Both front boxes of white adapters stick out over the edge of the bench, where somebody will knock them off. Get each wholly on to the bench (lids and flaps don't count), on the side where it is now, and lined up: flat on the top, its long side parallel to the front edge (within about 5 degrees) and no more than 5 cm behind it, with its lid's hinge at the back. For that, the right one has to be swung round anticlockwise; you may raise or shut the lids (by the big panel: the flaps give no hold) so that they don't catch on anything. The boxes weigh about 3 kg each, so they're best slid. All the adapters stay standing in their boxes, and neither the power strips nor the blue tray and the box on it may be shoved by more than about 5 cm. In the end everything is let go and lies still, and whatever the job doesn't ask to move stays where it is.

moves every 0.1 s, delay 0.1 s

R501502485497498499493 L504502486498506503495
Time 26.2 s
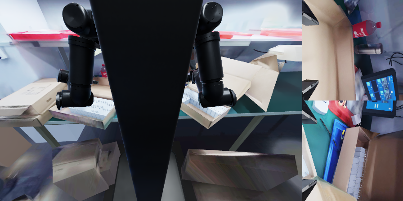C537 R569612478474557578594498533107e567572353 L380612467526557578594502467107e416575356

R502505471494497497493 L508503473497512506495
R504507463492497496488e523479474 L508505466496515507491
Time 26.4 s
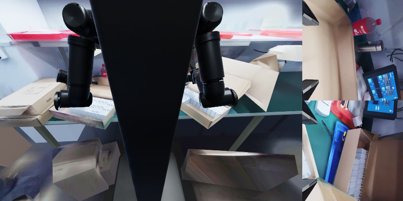C537 R569612475473559576594498535103e568570351 L382612464530559576592504461105e415574353

R503508462492497496492e527476474 L507506465495515507493e477478468
R505509461491496495488 L507505465495514508491e477476468
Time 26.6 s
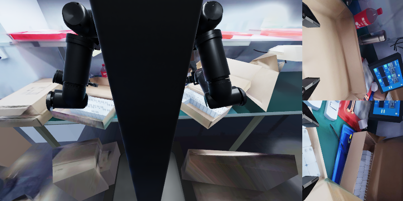C537 R569613468473564572593498537096e572567346 L383612457535562571587507451099e412571348

R504508462491496496492 L509507463494515508494
R504506463492496496488 L510507464495515507491
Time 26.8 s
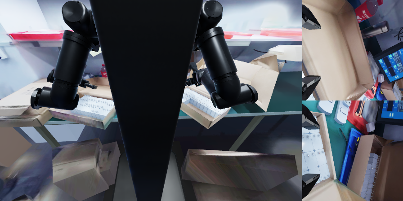C537 R570615460473569568592497539090e575562342 L385613450538566565581511442094e408566342

R504507462492496496492e516474479 L508505465495514507494
R503508462492496496488e516472480 L507505464495514507491
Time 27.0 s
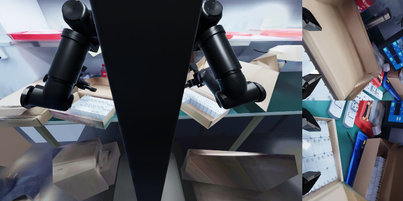C537 R570616455473572564591497542085e577559339 L387614445541569560575512435091e407564338

R504508461492496496492 L508505465496515508493
R504507462492497496488 L508505465495515508490
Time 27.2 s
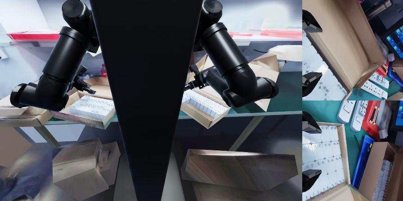C537 R571617448473576560590497544078e580554335 L388615438543573553567514427086e405560334

R504506462492496496492 L508504465495515507494
R503506462492496496488 L507504465495515507491
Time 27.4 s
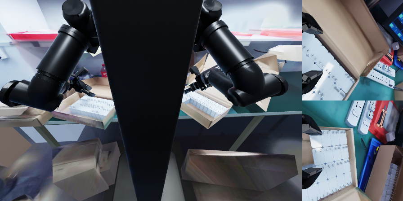C537 R572619438474580554588497547070e581548330 L391616430544578545556515418079e404555330

R503507462492496496492 L508505465495514507494
R502507462492496497488e510472488 L508504465496514507491
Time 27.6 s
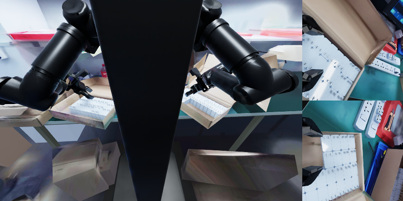C537 R572620431475584549587497550063e582543327 L392617423545581537546515412074e403552327

R503506462492496497492e510472489 L508504465496515507494
R504506462491496496489 L508504465495515507491
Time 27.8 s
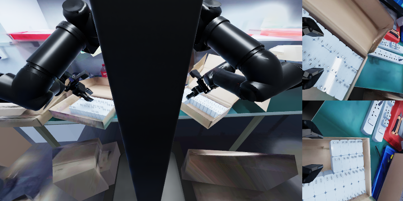C537 R573621424476587543585498552056e584538325 L394618416544584531535515408069e402548324

R503506462492497496492 L508504465495515507493
R502506462492496497488 L508504465495515507491
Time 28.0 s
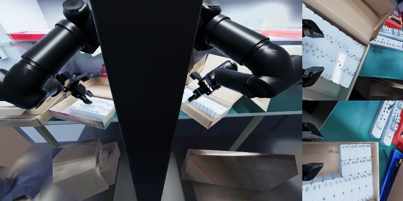C537 R574622417477590538584498554050e585533323 L396618409543588523524514404064e402544321

R501506461491496497492 L508503466495514507493
R501504477495498498495 L508503466496514507491
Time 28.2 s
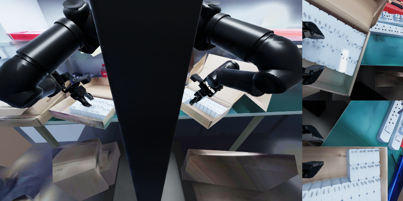C537 R574623411478592534583499556045e585529321 L397619404541590517516512402060e401541319

R499502491 L509503466496515507494
L506502479497508503500
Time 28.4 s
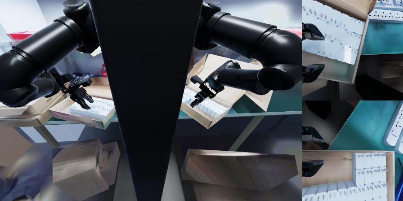C537 R574624406479593529582500558041e586526320 L399620397537592511505510401055e401538317

L505501482497507503493
L505502480497509504494
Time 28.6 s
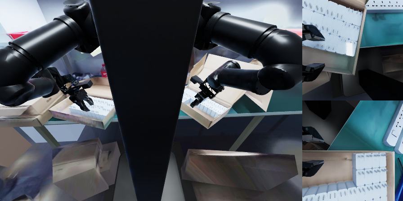C537 R574624405479593529582500558040e586526320 L400620391534594505496507400051e402534315

L507502479498509503500
L505501488499505502500
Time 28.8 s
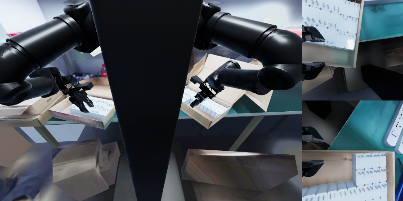C537 R574624405479593529582500558040e586526320 L401621387531595501489505401046e402533314

L504501490499504502494
L503501489499504502494
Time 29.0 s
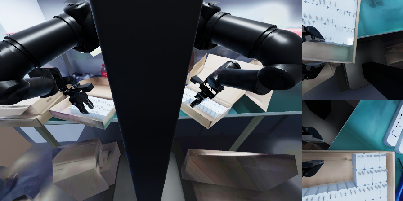C537 R574624405479593529582500558040e586526320 L401621385530596499485504401045e402531313

L504501489498504501500
L503501491499504501500
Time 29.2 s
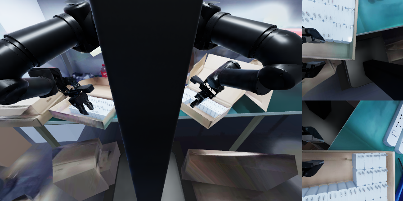C537 R574624405479593529582500558040e586526320 L402621383529596498483503402041e403530313

L503500493499504501500
L503500494499503501500
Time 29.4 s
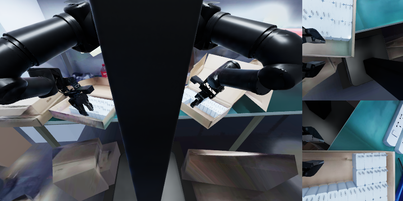C537 R574624405479593529582500558040e586526320 L402622381527596496480502402041e403529313

L503501494499502501500
L503501493499502501500
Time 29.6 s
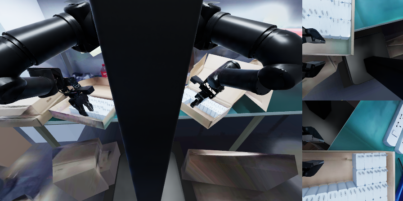C537 R574624405479593529582500558040e586526320 L403622380526596495478501402041e403529312

L503500494499503501500
L502500496
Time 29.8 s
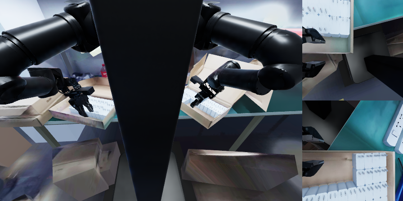C537 R574624405479593529582500558040e586526320 L403622379525597494476500403041e403528312

L501500498
hold
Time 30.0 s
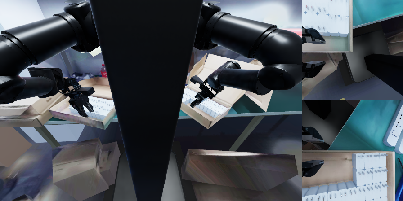C537 R574624405479593529582500558040e586526320 L403622378525597493475500403041e403528312

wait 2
R500500500500495503500
R500499500500490506500
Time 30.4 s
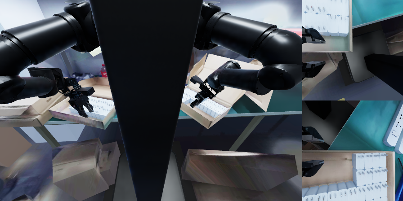C537 R574624405479593529582500558040e586526320 L403622378525597493475500403041e403528312

R503500499499488507500
R503500499499488507500
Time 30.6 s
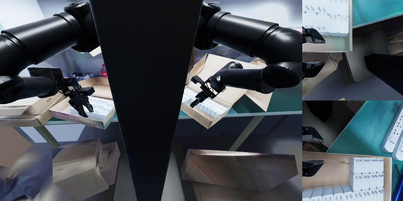C537 R573624405470592527576506565040e589524322 L403622378525597493475500403041e403528312

R504500500500494503500
R504500501
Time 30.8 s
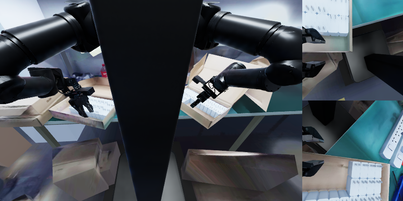C537 R573624405464590524571509570040e592523323 L403622378525597493475500403041e403528312

R501500501
hold
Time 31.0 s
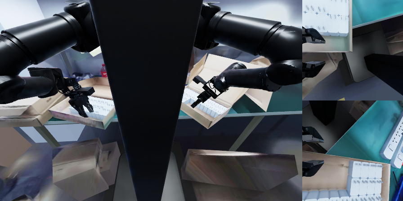C537 R574624405464590524570509570040e592523323 L403622378525597493475500403041e403528312

R500509502499506494500 L506512500500500500495
R499517504497512489500 L511524500500500500495
R491521506497510492493 L512528501500499499492
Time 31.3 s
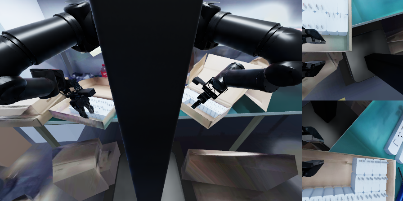C537 R576626405470592525574506567040e592524323 L404624378524597493475499403039e403529312

R490522509498508493493 L511527501501499499494
R492526509497504495490 L509526500501499500492
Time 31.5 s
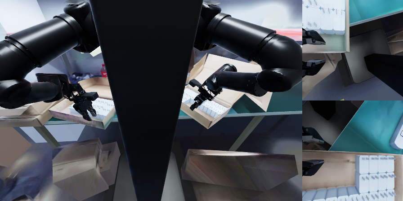C537 R574630405479595524579502561038e590530324 L406629378525597493475499403035e404532313

R490528511497501498493 L508525499500499500494
R494530512497500498490 L508525500500500500491
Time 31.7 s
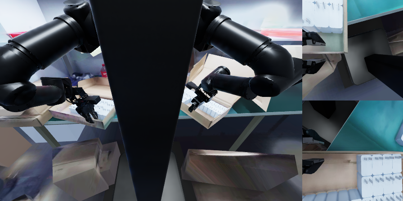C537 R573637406485596522582500558031e590537328 L408636377525597494475500403029e405535314

R493529511497499498493 L508525500500500499494
R496517508498499498473 L505515501500499499475
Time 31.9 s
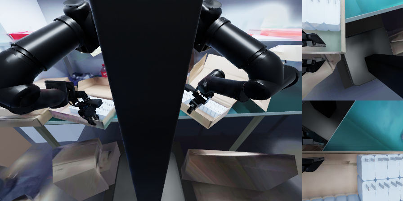C537 R572642407486597520582500557027e590542331 L409640377524597493474500403025e406537315

R497505505500500500476 L501505502500499500478
R500500503500500500488 L499500502500500500489
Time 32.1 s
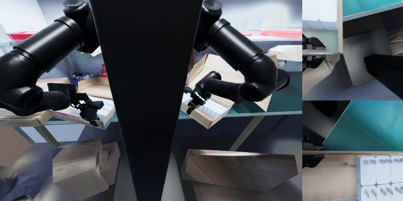C537 R571646409487598518582500558012e590546334 L411643377525597493475500403012e406539316

R499500501500500500495 L500500503
R499500501500500500495 L500500503
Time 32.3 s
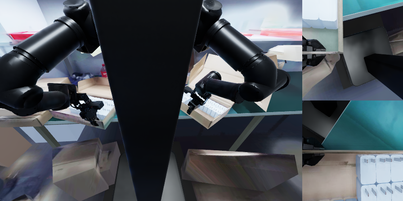C537 R571646409487598518582500558006e590546334 L411644376525597493475499403004e406539316

R499500501501500500495 L500500503
R499496498499498503495 L500495505501499500497
R499491495497497505495 L499490506
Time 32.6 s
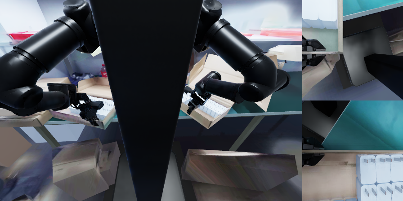C537 R571646409486598517582501558005e590546335 L411643377525597493475499403004e406539316

R500489492496496506496 L499486507501498500497
R500488491496495506496 L498485508
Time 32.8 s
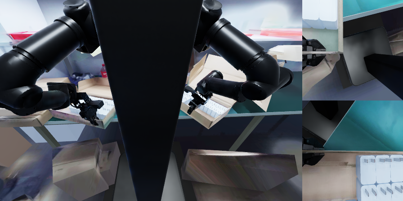C537 R571645408483597515581504559004e592545335 L411642377525597492475499403005e406539315

R500489486495493506496 L498488512501497500496
R500491481494492506496 L498491515501497500495
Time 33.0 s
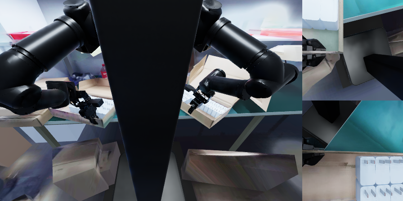C537 R572642407478597512578510562005e595541335 L411640377525596492476498403006e406538315

R502494476495492505495 L498494520503497500495
R503495473496491504495 L497496523503497500495
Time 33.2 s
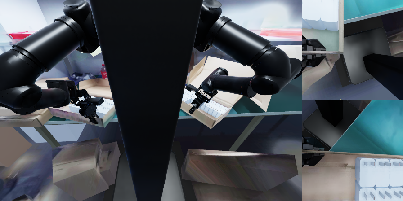C537 R573641405476597509575513565006e597539335 L411639378525596491477497403006e406538315

R506497470496491502494 L497496524503496500495
R508499469497492500494 L497496524503496500495
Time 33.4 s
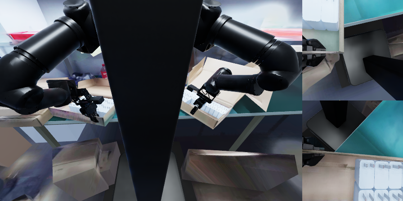C537 R574640402473596507570514570007e599535335 L411639380526596492479497402006e406540316

R511500470498493499493 L497496523503496501495
R513500472499493499493 L497496524503496501495
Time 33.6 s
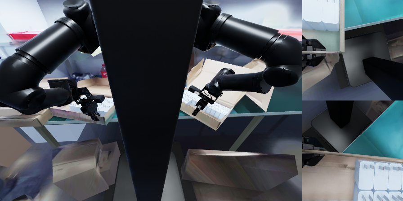C537 R576639397474596506565513575007e601529333 L411638383526596492481497402005e406542317

R517500478499493499494 L497495524503496501496
R520500482499493499494 L497495525503496500496
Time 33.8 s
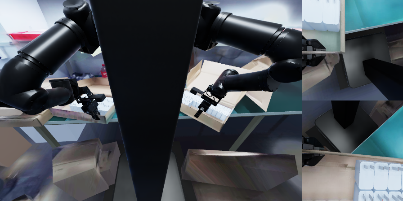C537 R579639393474596505561512578007e602525332 L411638386526596493483497401005e406543318

R523499488500493498494 L498495524503497500496
R524499491501493498494 L497496525503497501496
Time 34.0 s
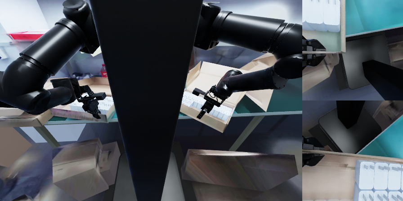C537 R583639391474597505557511581007e603522332 L411638388526596493485497401005e407545319

R524499495501493498494 L498496524503497501496
R524500498501493498494 L498495525504497501497
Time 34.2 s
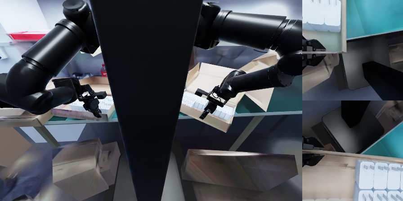C537 R587639390475597505553509584007e604519333 L411638391526596493487497401004e407547320

R523499503501493498494 L498495525503497501497
R523498505501493498494 L498495524503497500497
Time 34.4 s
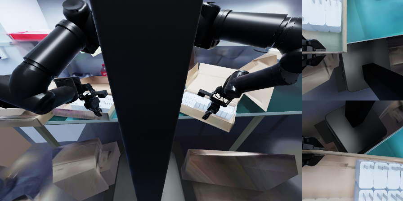C537 R591639389475597505549508587007e605518334 L411638394526596494489497401004e407548321

R523498508501493498494 L499495525504496500496
R522498510501493498494 L499495524503496501497
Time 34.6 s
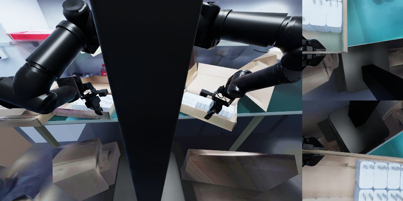C537 R595639390476597504545508589007e607517335 L412638396527596495491497400004e407550322

R521498512501493499494 L500495523502496501497
R520498514501494499494 L500495524503496501496
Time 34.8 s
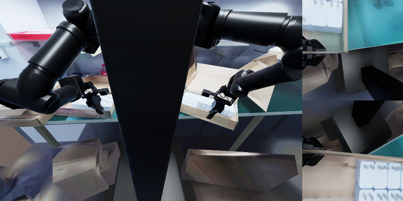C537 R599639391476597502541508591007e609517337 L413637399527596495493497400005e408552324

R520497516502494499494 L502495522502496501496
R519497518502493499494 L504495520500496501496
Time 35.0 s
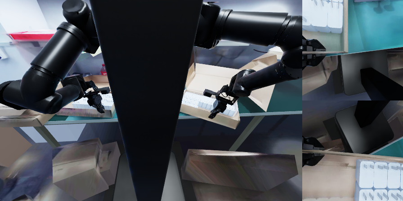C537 R603639392476597501538508592006e610517340 L413637401527596495495496400005e408554325

R518497521502494500494 L507495517500496501496
R517496523502494500494 L510495514500496501496
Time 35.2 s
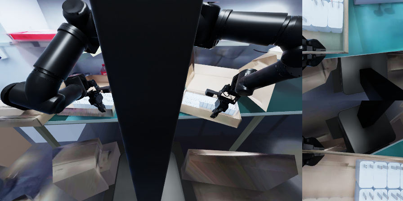C537 R607639393476597499534509594006e612517342 L414637403526596494498494400005e409556326

R516496525503494500494 L512495509499497500495e499503504
R516496527504493500494 L515496506499497499495e497501503
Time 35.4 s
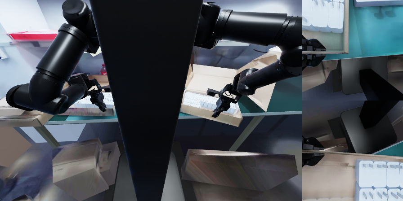C537 R610639394476597498531510595006e613517345 L416636405525597493501493400006e410557327

R515495528504493500495 L517497502499498499495
R514494530504493500494 L519497500499498498495
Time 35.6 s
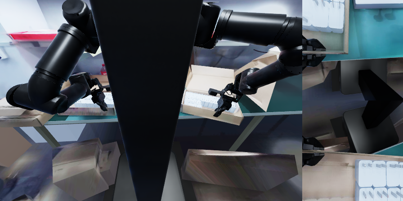C537 R613639396477597497527510596006e615517347 L417636406524597493503492400006e410557328

R514494531504493500494 L520496499500498498495
R513495531504493500495 L520497499500498498495e500498498
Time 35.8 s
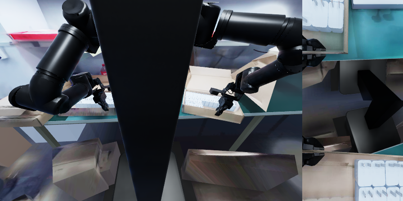C537 R617639398477597495523510597006e616518350 L420636406524597493505492400006e411557327

R512495531504494500495 L520497499500498498495e497497498
R512494531504494501495 L520497498499498498495
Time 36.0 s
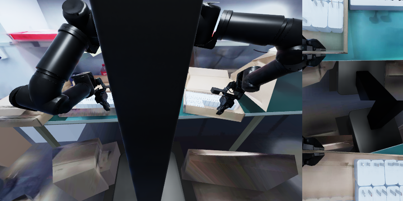C537 R619639400477597495520510597006e617518353 L422636406524597494507492401006e412557327

R510494530504493502495 L514501499501499497495
R511495532504493501495 L509505500503499497495
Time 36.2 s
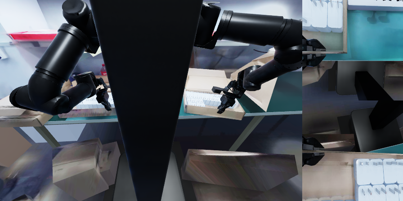C537 R622639403477597494517510598005e619518356 L424635406523597494509492401006e412557326

R510495532504493500495 L505507500504500498495
R509495532504493501495 L504508501504501498495e492495499
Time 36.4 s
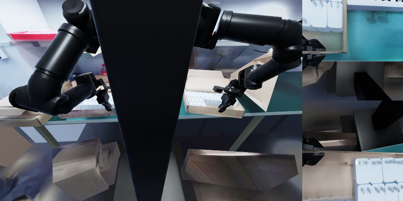C537 R626639406478597493513510599005e620519360 L425637405524597496509494401006e412556326

R500500500500500500496 L500500500500500500496
R500500500500500500495 L500500500500500500496
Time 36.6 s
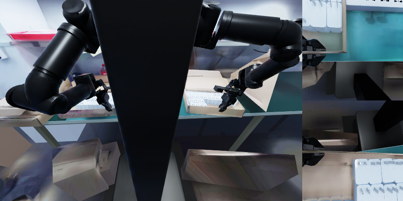C537 R628639408478597492509510599005e621519363 L425637405525597498509496400005e411555325

R495499498 L502496501
R495500498 L501494501
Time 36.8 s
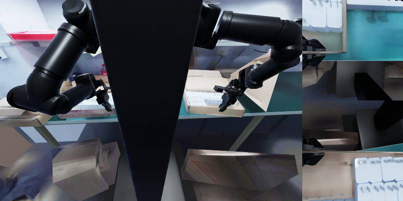C537 R628639408478597493510510599005e621519363 L425637405524597498508495400005e412555325

R495500498 L501495501
R496499498 L502498500
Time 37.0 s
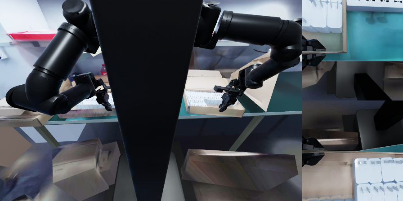C537 R628639408478597493509509599005e621519363 L425636405524597498508496400005e412555325

R496499498 L502498500
R496500498 L501498500
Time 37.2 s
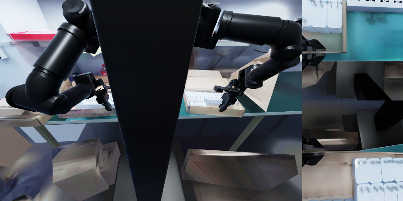C537 R628639408478597493509509599005e621519363 L425636405524597498509496400005e412555325

R496500498 L501498500
R496500498
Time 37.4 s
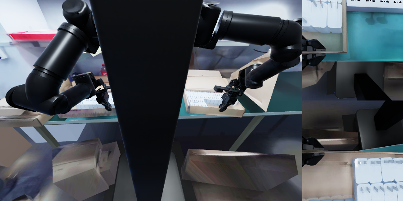C537 R628639408478597493509509599005e621519363 L425636405524597498509496400005e412555325

R496500498
R496500498
R496494500500498502496 L501501500
R497489502500497502496 L501502500
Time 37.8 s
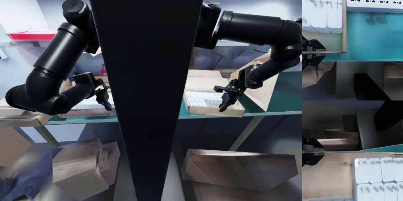C537 R628639408478597493509509599005e621519363 L425635405525597498509496400005e412555325

R498488504500497502496 L501502500502500499525
R500489506501497502496 L501503500504500498524
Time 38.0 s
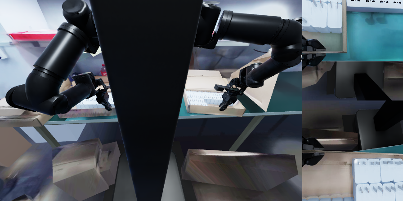C537 R628637409478597493508509599005e621518362 L425635405525597498509496400005e412555325

R503492509501497501496 L497500500503499500528e492492496
R505495512501497501495 L495497499501499501515e491493498
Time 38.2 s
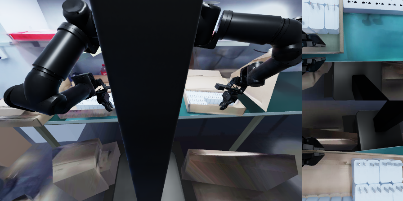C537 R628635409476597492506509599006e621518362 L426635406527596501508499400027e412554324

R509496516501496500495 L496489499501500501510
R512497519501495499495 L496483499
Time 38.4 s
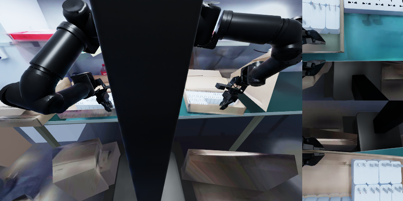C537 R629635410476597491503510599006e622518364 L426634405528596502508499400037e410552323

R511497519502495499495 L495481498
R511496520502495500495 L496482498
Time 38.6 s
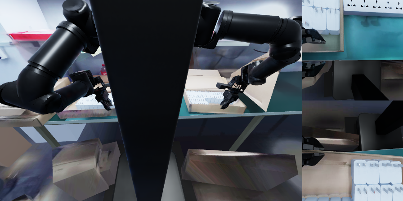C537 R631635411477597490500511599006e622518367 L426630405528596502508500400039e410551322

R510496520502495500495 L496482497
R510496520503496500495 L496483497
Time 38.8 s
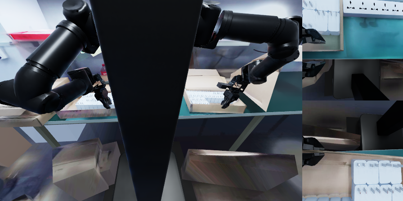C537 R633634413477597489497511599006e623518371 L426625404528596502508500400040e410549320

R506496517503497500495 L495490498
R505496516502497500495 L496493498e494493498
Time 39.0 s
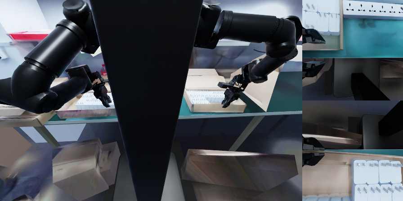C537 R635634414477597489495510599006e623518374 L426622404528596502508500400040e410548319

R504497516502497500495 L496492498e494493498
R504497516502498500495 L496492498
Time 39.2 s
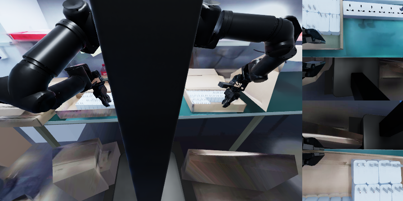C537 R636634415477597488493511599006e624518375 L426621403528596502509499400040e410547319

R503496515 L495494498
R502496514502498500495 L496497499
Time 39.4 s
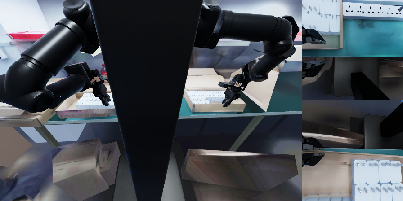C537 R637634416477597487492511599006e624517378 L426618403528596502508500400040e409545318

R501498512504499500495 L496499500
R501500511506500500495 L496501500
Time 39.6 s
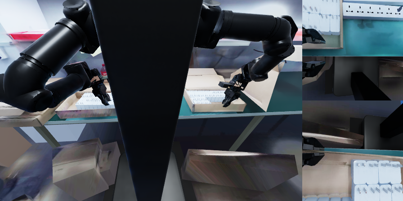C537 R637634416477597487491511599006e624517379 L426617402528596502508500400040e409545318

R501501509507501501495 L495502501
R500501508507502501495 L496502501
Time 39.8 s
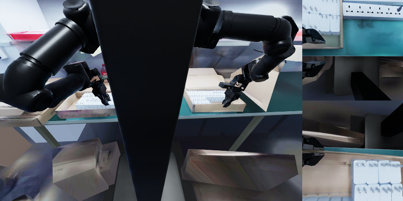C537 R637635416477597490491508599006e624518378 L426617402528596502508500400040e409545317

R500499508505501500495 L496502501
R500497509 L497502501
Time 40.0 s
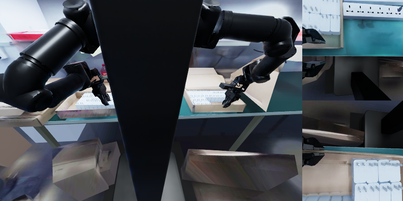C537 R637636416477597493492505600006e624518377 L426617402527596502508500400040e409545317

R500497509 L498501501
R500497509
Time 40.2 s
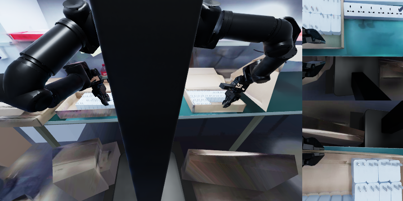C537 R637636416477597494492504600006e624518376 L426618402527596502509500400040e409545317

R500497509
R500497508
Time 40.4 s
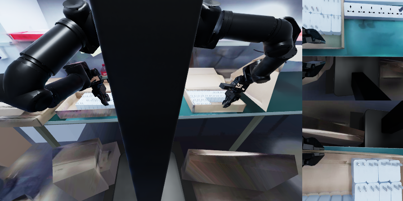C537 R638636416477597494492504600006e624518376 L426618402527596502509500400040e409545317

R499498507
R499498507
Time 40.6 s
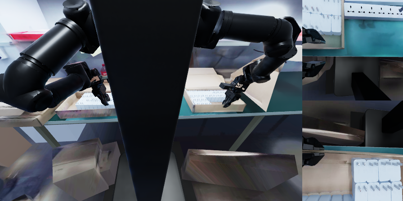C537 R638636416477597494492504600006e624518376 L426618402527596502509500400040e409545317

R499498506
R499500506
R499502507
R499502507
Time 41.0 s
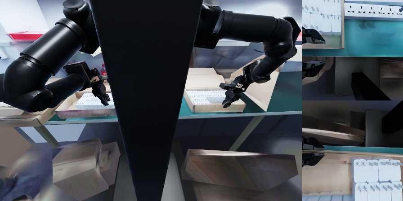C537 R638636416477597494492504600006e624518376 L426618402527596502509500400040e409545317

R498501507
R498501507
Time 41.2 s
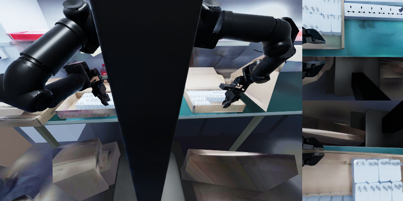C537 R638637416477597494492504600005e624518377 L426618402527596502509500400040e409545317

R498501507
R498500508
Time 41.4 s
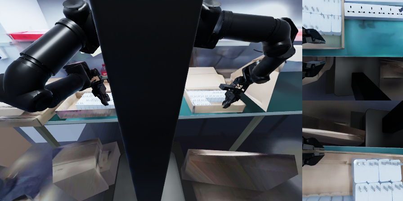C537 R638637416478597494492504600005e624519378 L426618402527596502509500400040e409545317

R498500508
R498501508
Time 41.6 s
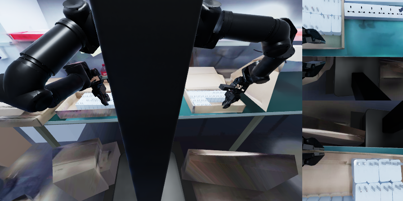C537 R638638416478597494492504600005e624519378 L426618402527596502509500400040e409545317

R498501508
R500500500500500500495
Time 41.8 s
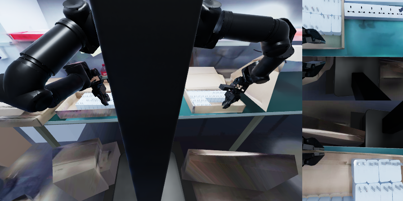C537 R638638416477597494492505600005e624519379 L426618402527596502509500400040e409545317

hold
hold
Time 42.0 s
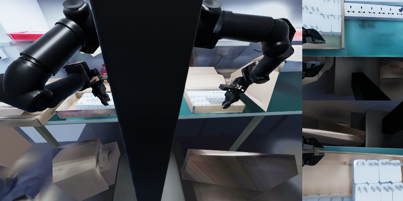C537 R638638416477597493492505600005e624519379 L426618402527596502509500400040e409545317

hold
R500500501500500500530
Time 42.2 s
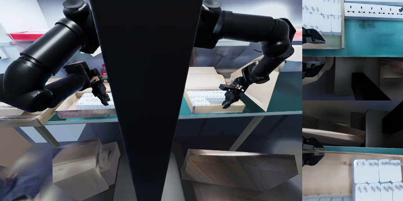C537 R638638416477597494492505600005e624519379 L426618402527596502509500400040e409545317

R500500501500500500530
R500501499499499500523
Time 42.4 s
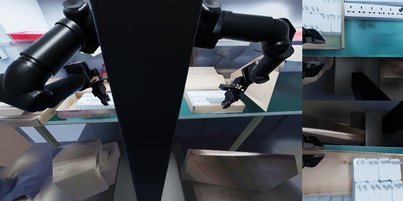C537 R638638417477597494492504600020e624519379 L426618402527596502509500400040e409545317

R500502495499500500507
R500501496
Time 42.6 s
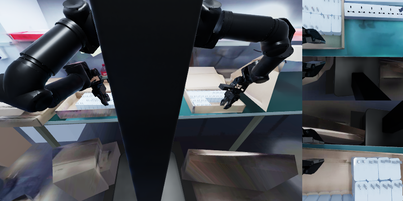C537 R638638417477597494491504600034e624519380 L426618402527596502509500400040e409545317

R500501497
R500501498
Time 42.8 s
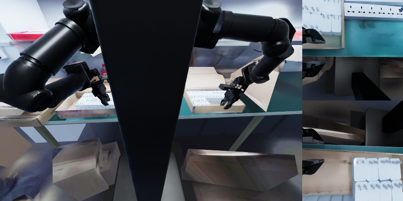C537 R638638417477597494492504600034e624519379 L426618402527596502509500400040e409545317

hold
R501492499500500500521
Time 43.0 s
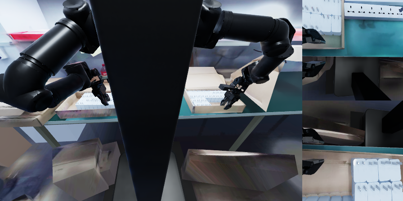C537 R638638416477597494492504600035e624519379 L426618402527596502509500400040e409545317

R501485498500500500521
R501480495500500500514
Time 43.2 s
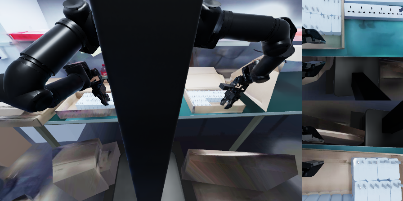C537 R638636417477597494491504600047e624518378 L426618402527596502509500400040e409545317

R500476494
R500474497
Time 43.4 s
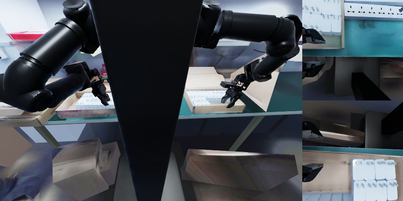C537 R638632416477597493491505599055e624517373 L426618402527596502509500400040e409545317

R500473498
R501473498
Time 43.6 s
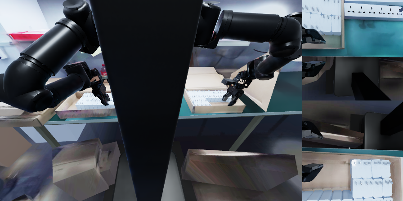C537 R638626415477597493491505599055e623516368 L426618402527596502509500400040e409545317

R501473498
R500484499
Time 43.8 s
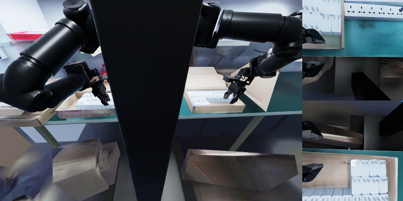C537 R638621415477597493491505600055e622514364 L426618402527596502509500400040e409545317

R499495500
hold
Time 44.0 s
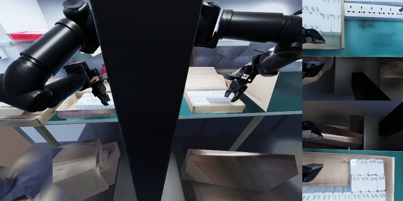C537 R638618415477597494492504600055e622514362 L426618402527596502509500400040e409545317

hold
hold
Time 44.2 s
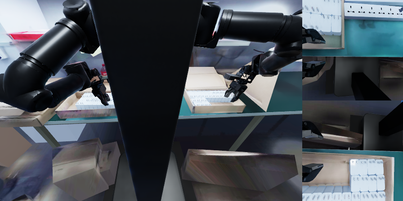C537 R638618415477597494492504600055e622514362 L426618402527596502509500400040e409545317

hold
hold
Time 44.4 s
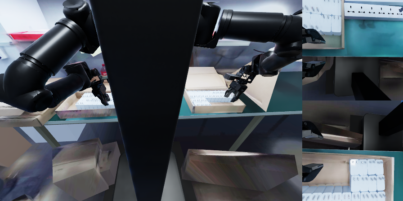C537 R638618415477597494492504600055e622514362 L426618402527596502509500400040e409545317

hold
hold
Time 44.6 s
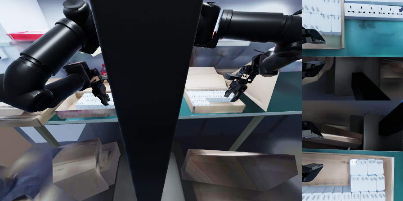C537 R638618415477597494492504600055e622514361 L426618402527596502509500400040e409545317

hold
hold
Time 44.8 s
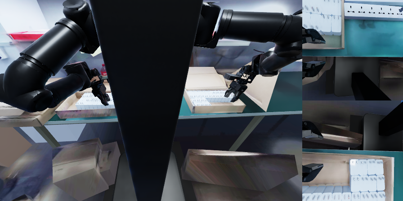C537 R638618415477597494492504600055e622514361 L426618402527596502509500400040e409545317

hold
hold
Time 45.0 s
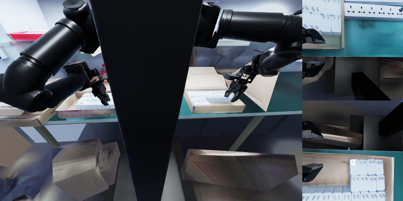C537 R638618415477597494492504600055e622514361 L426618402527596502509500400040e409545317

hold
hold
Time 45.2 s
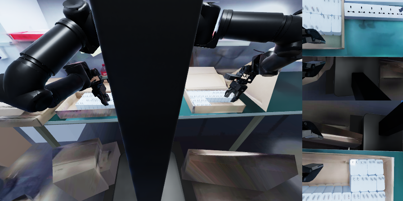C537 R638618415477597494492504600055e622514361 L426618402527596502509500400040e409545317

done
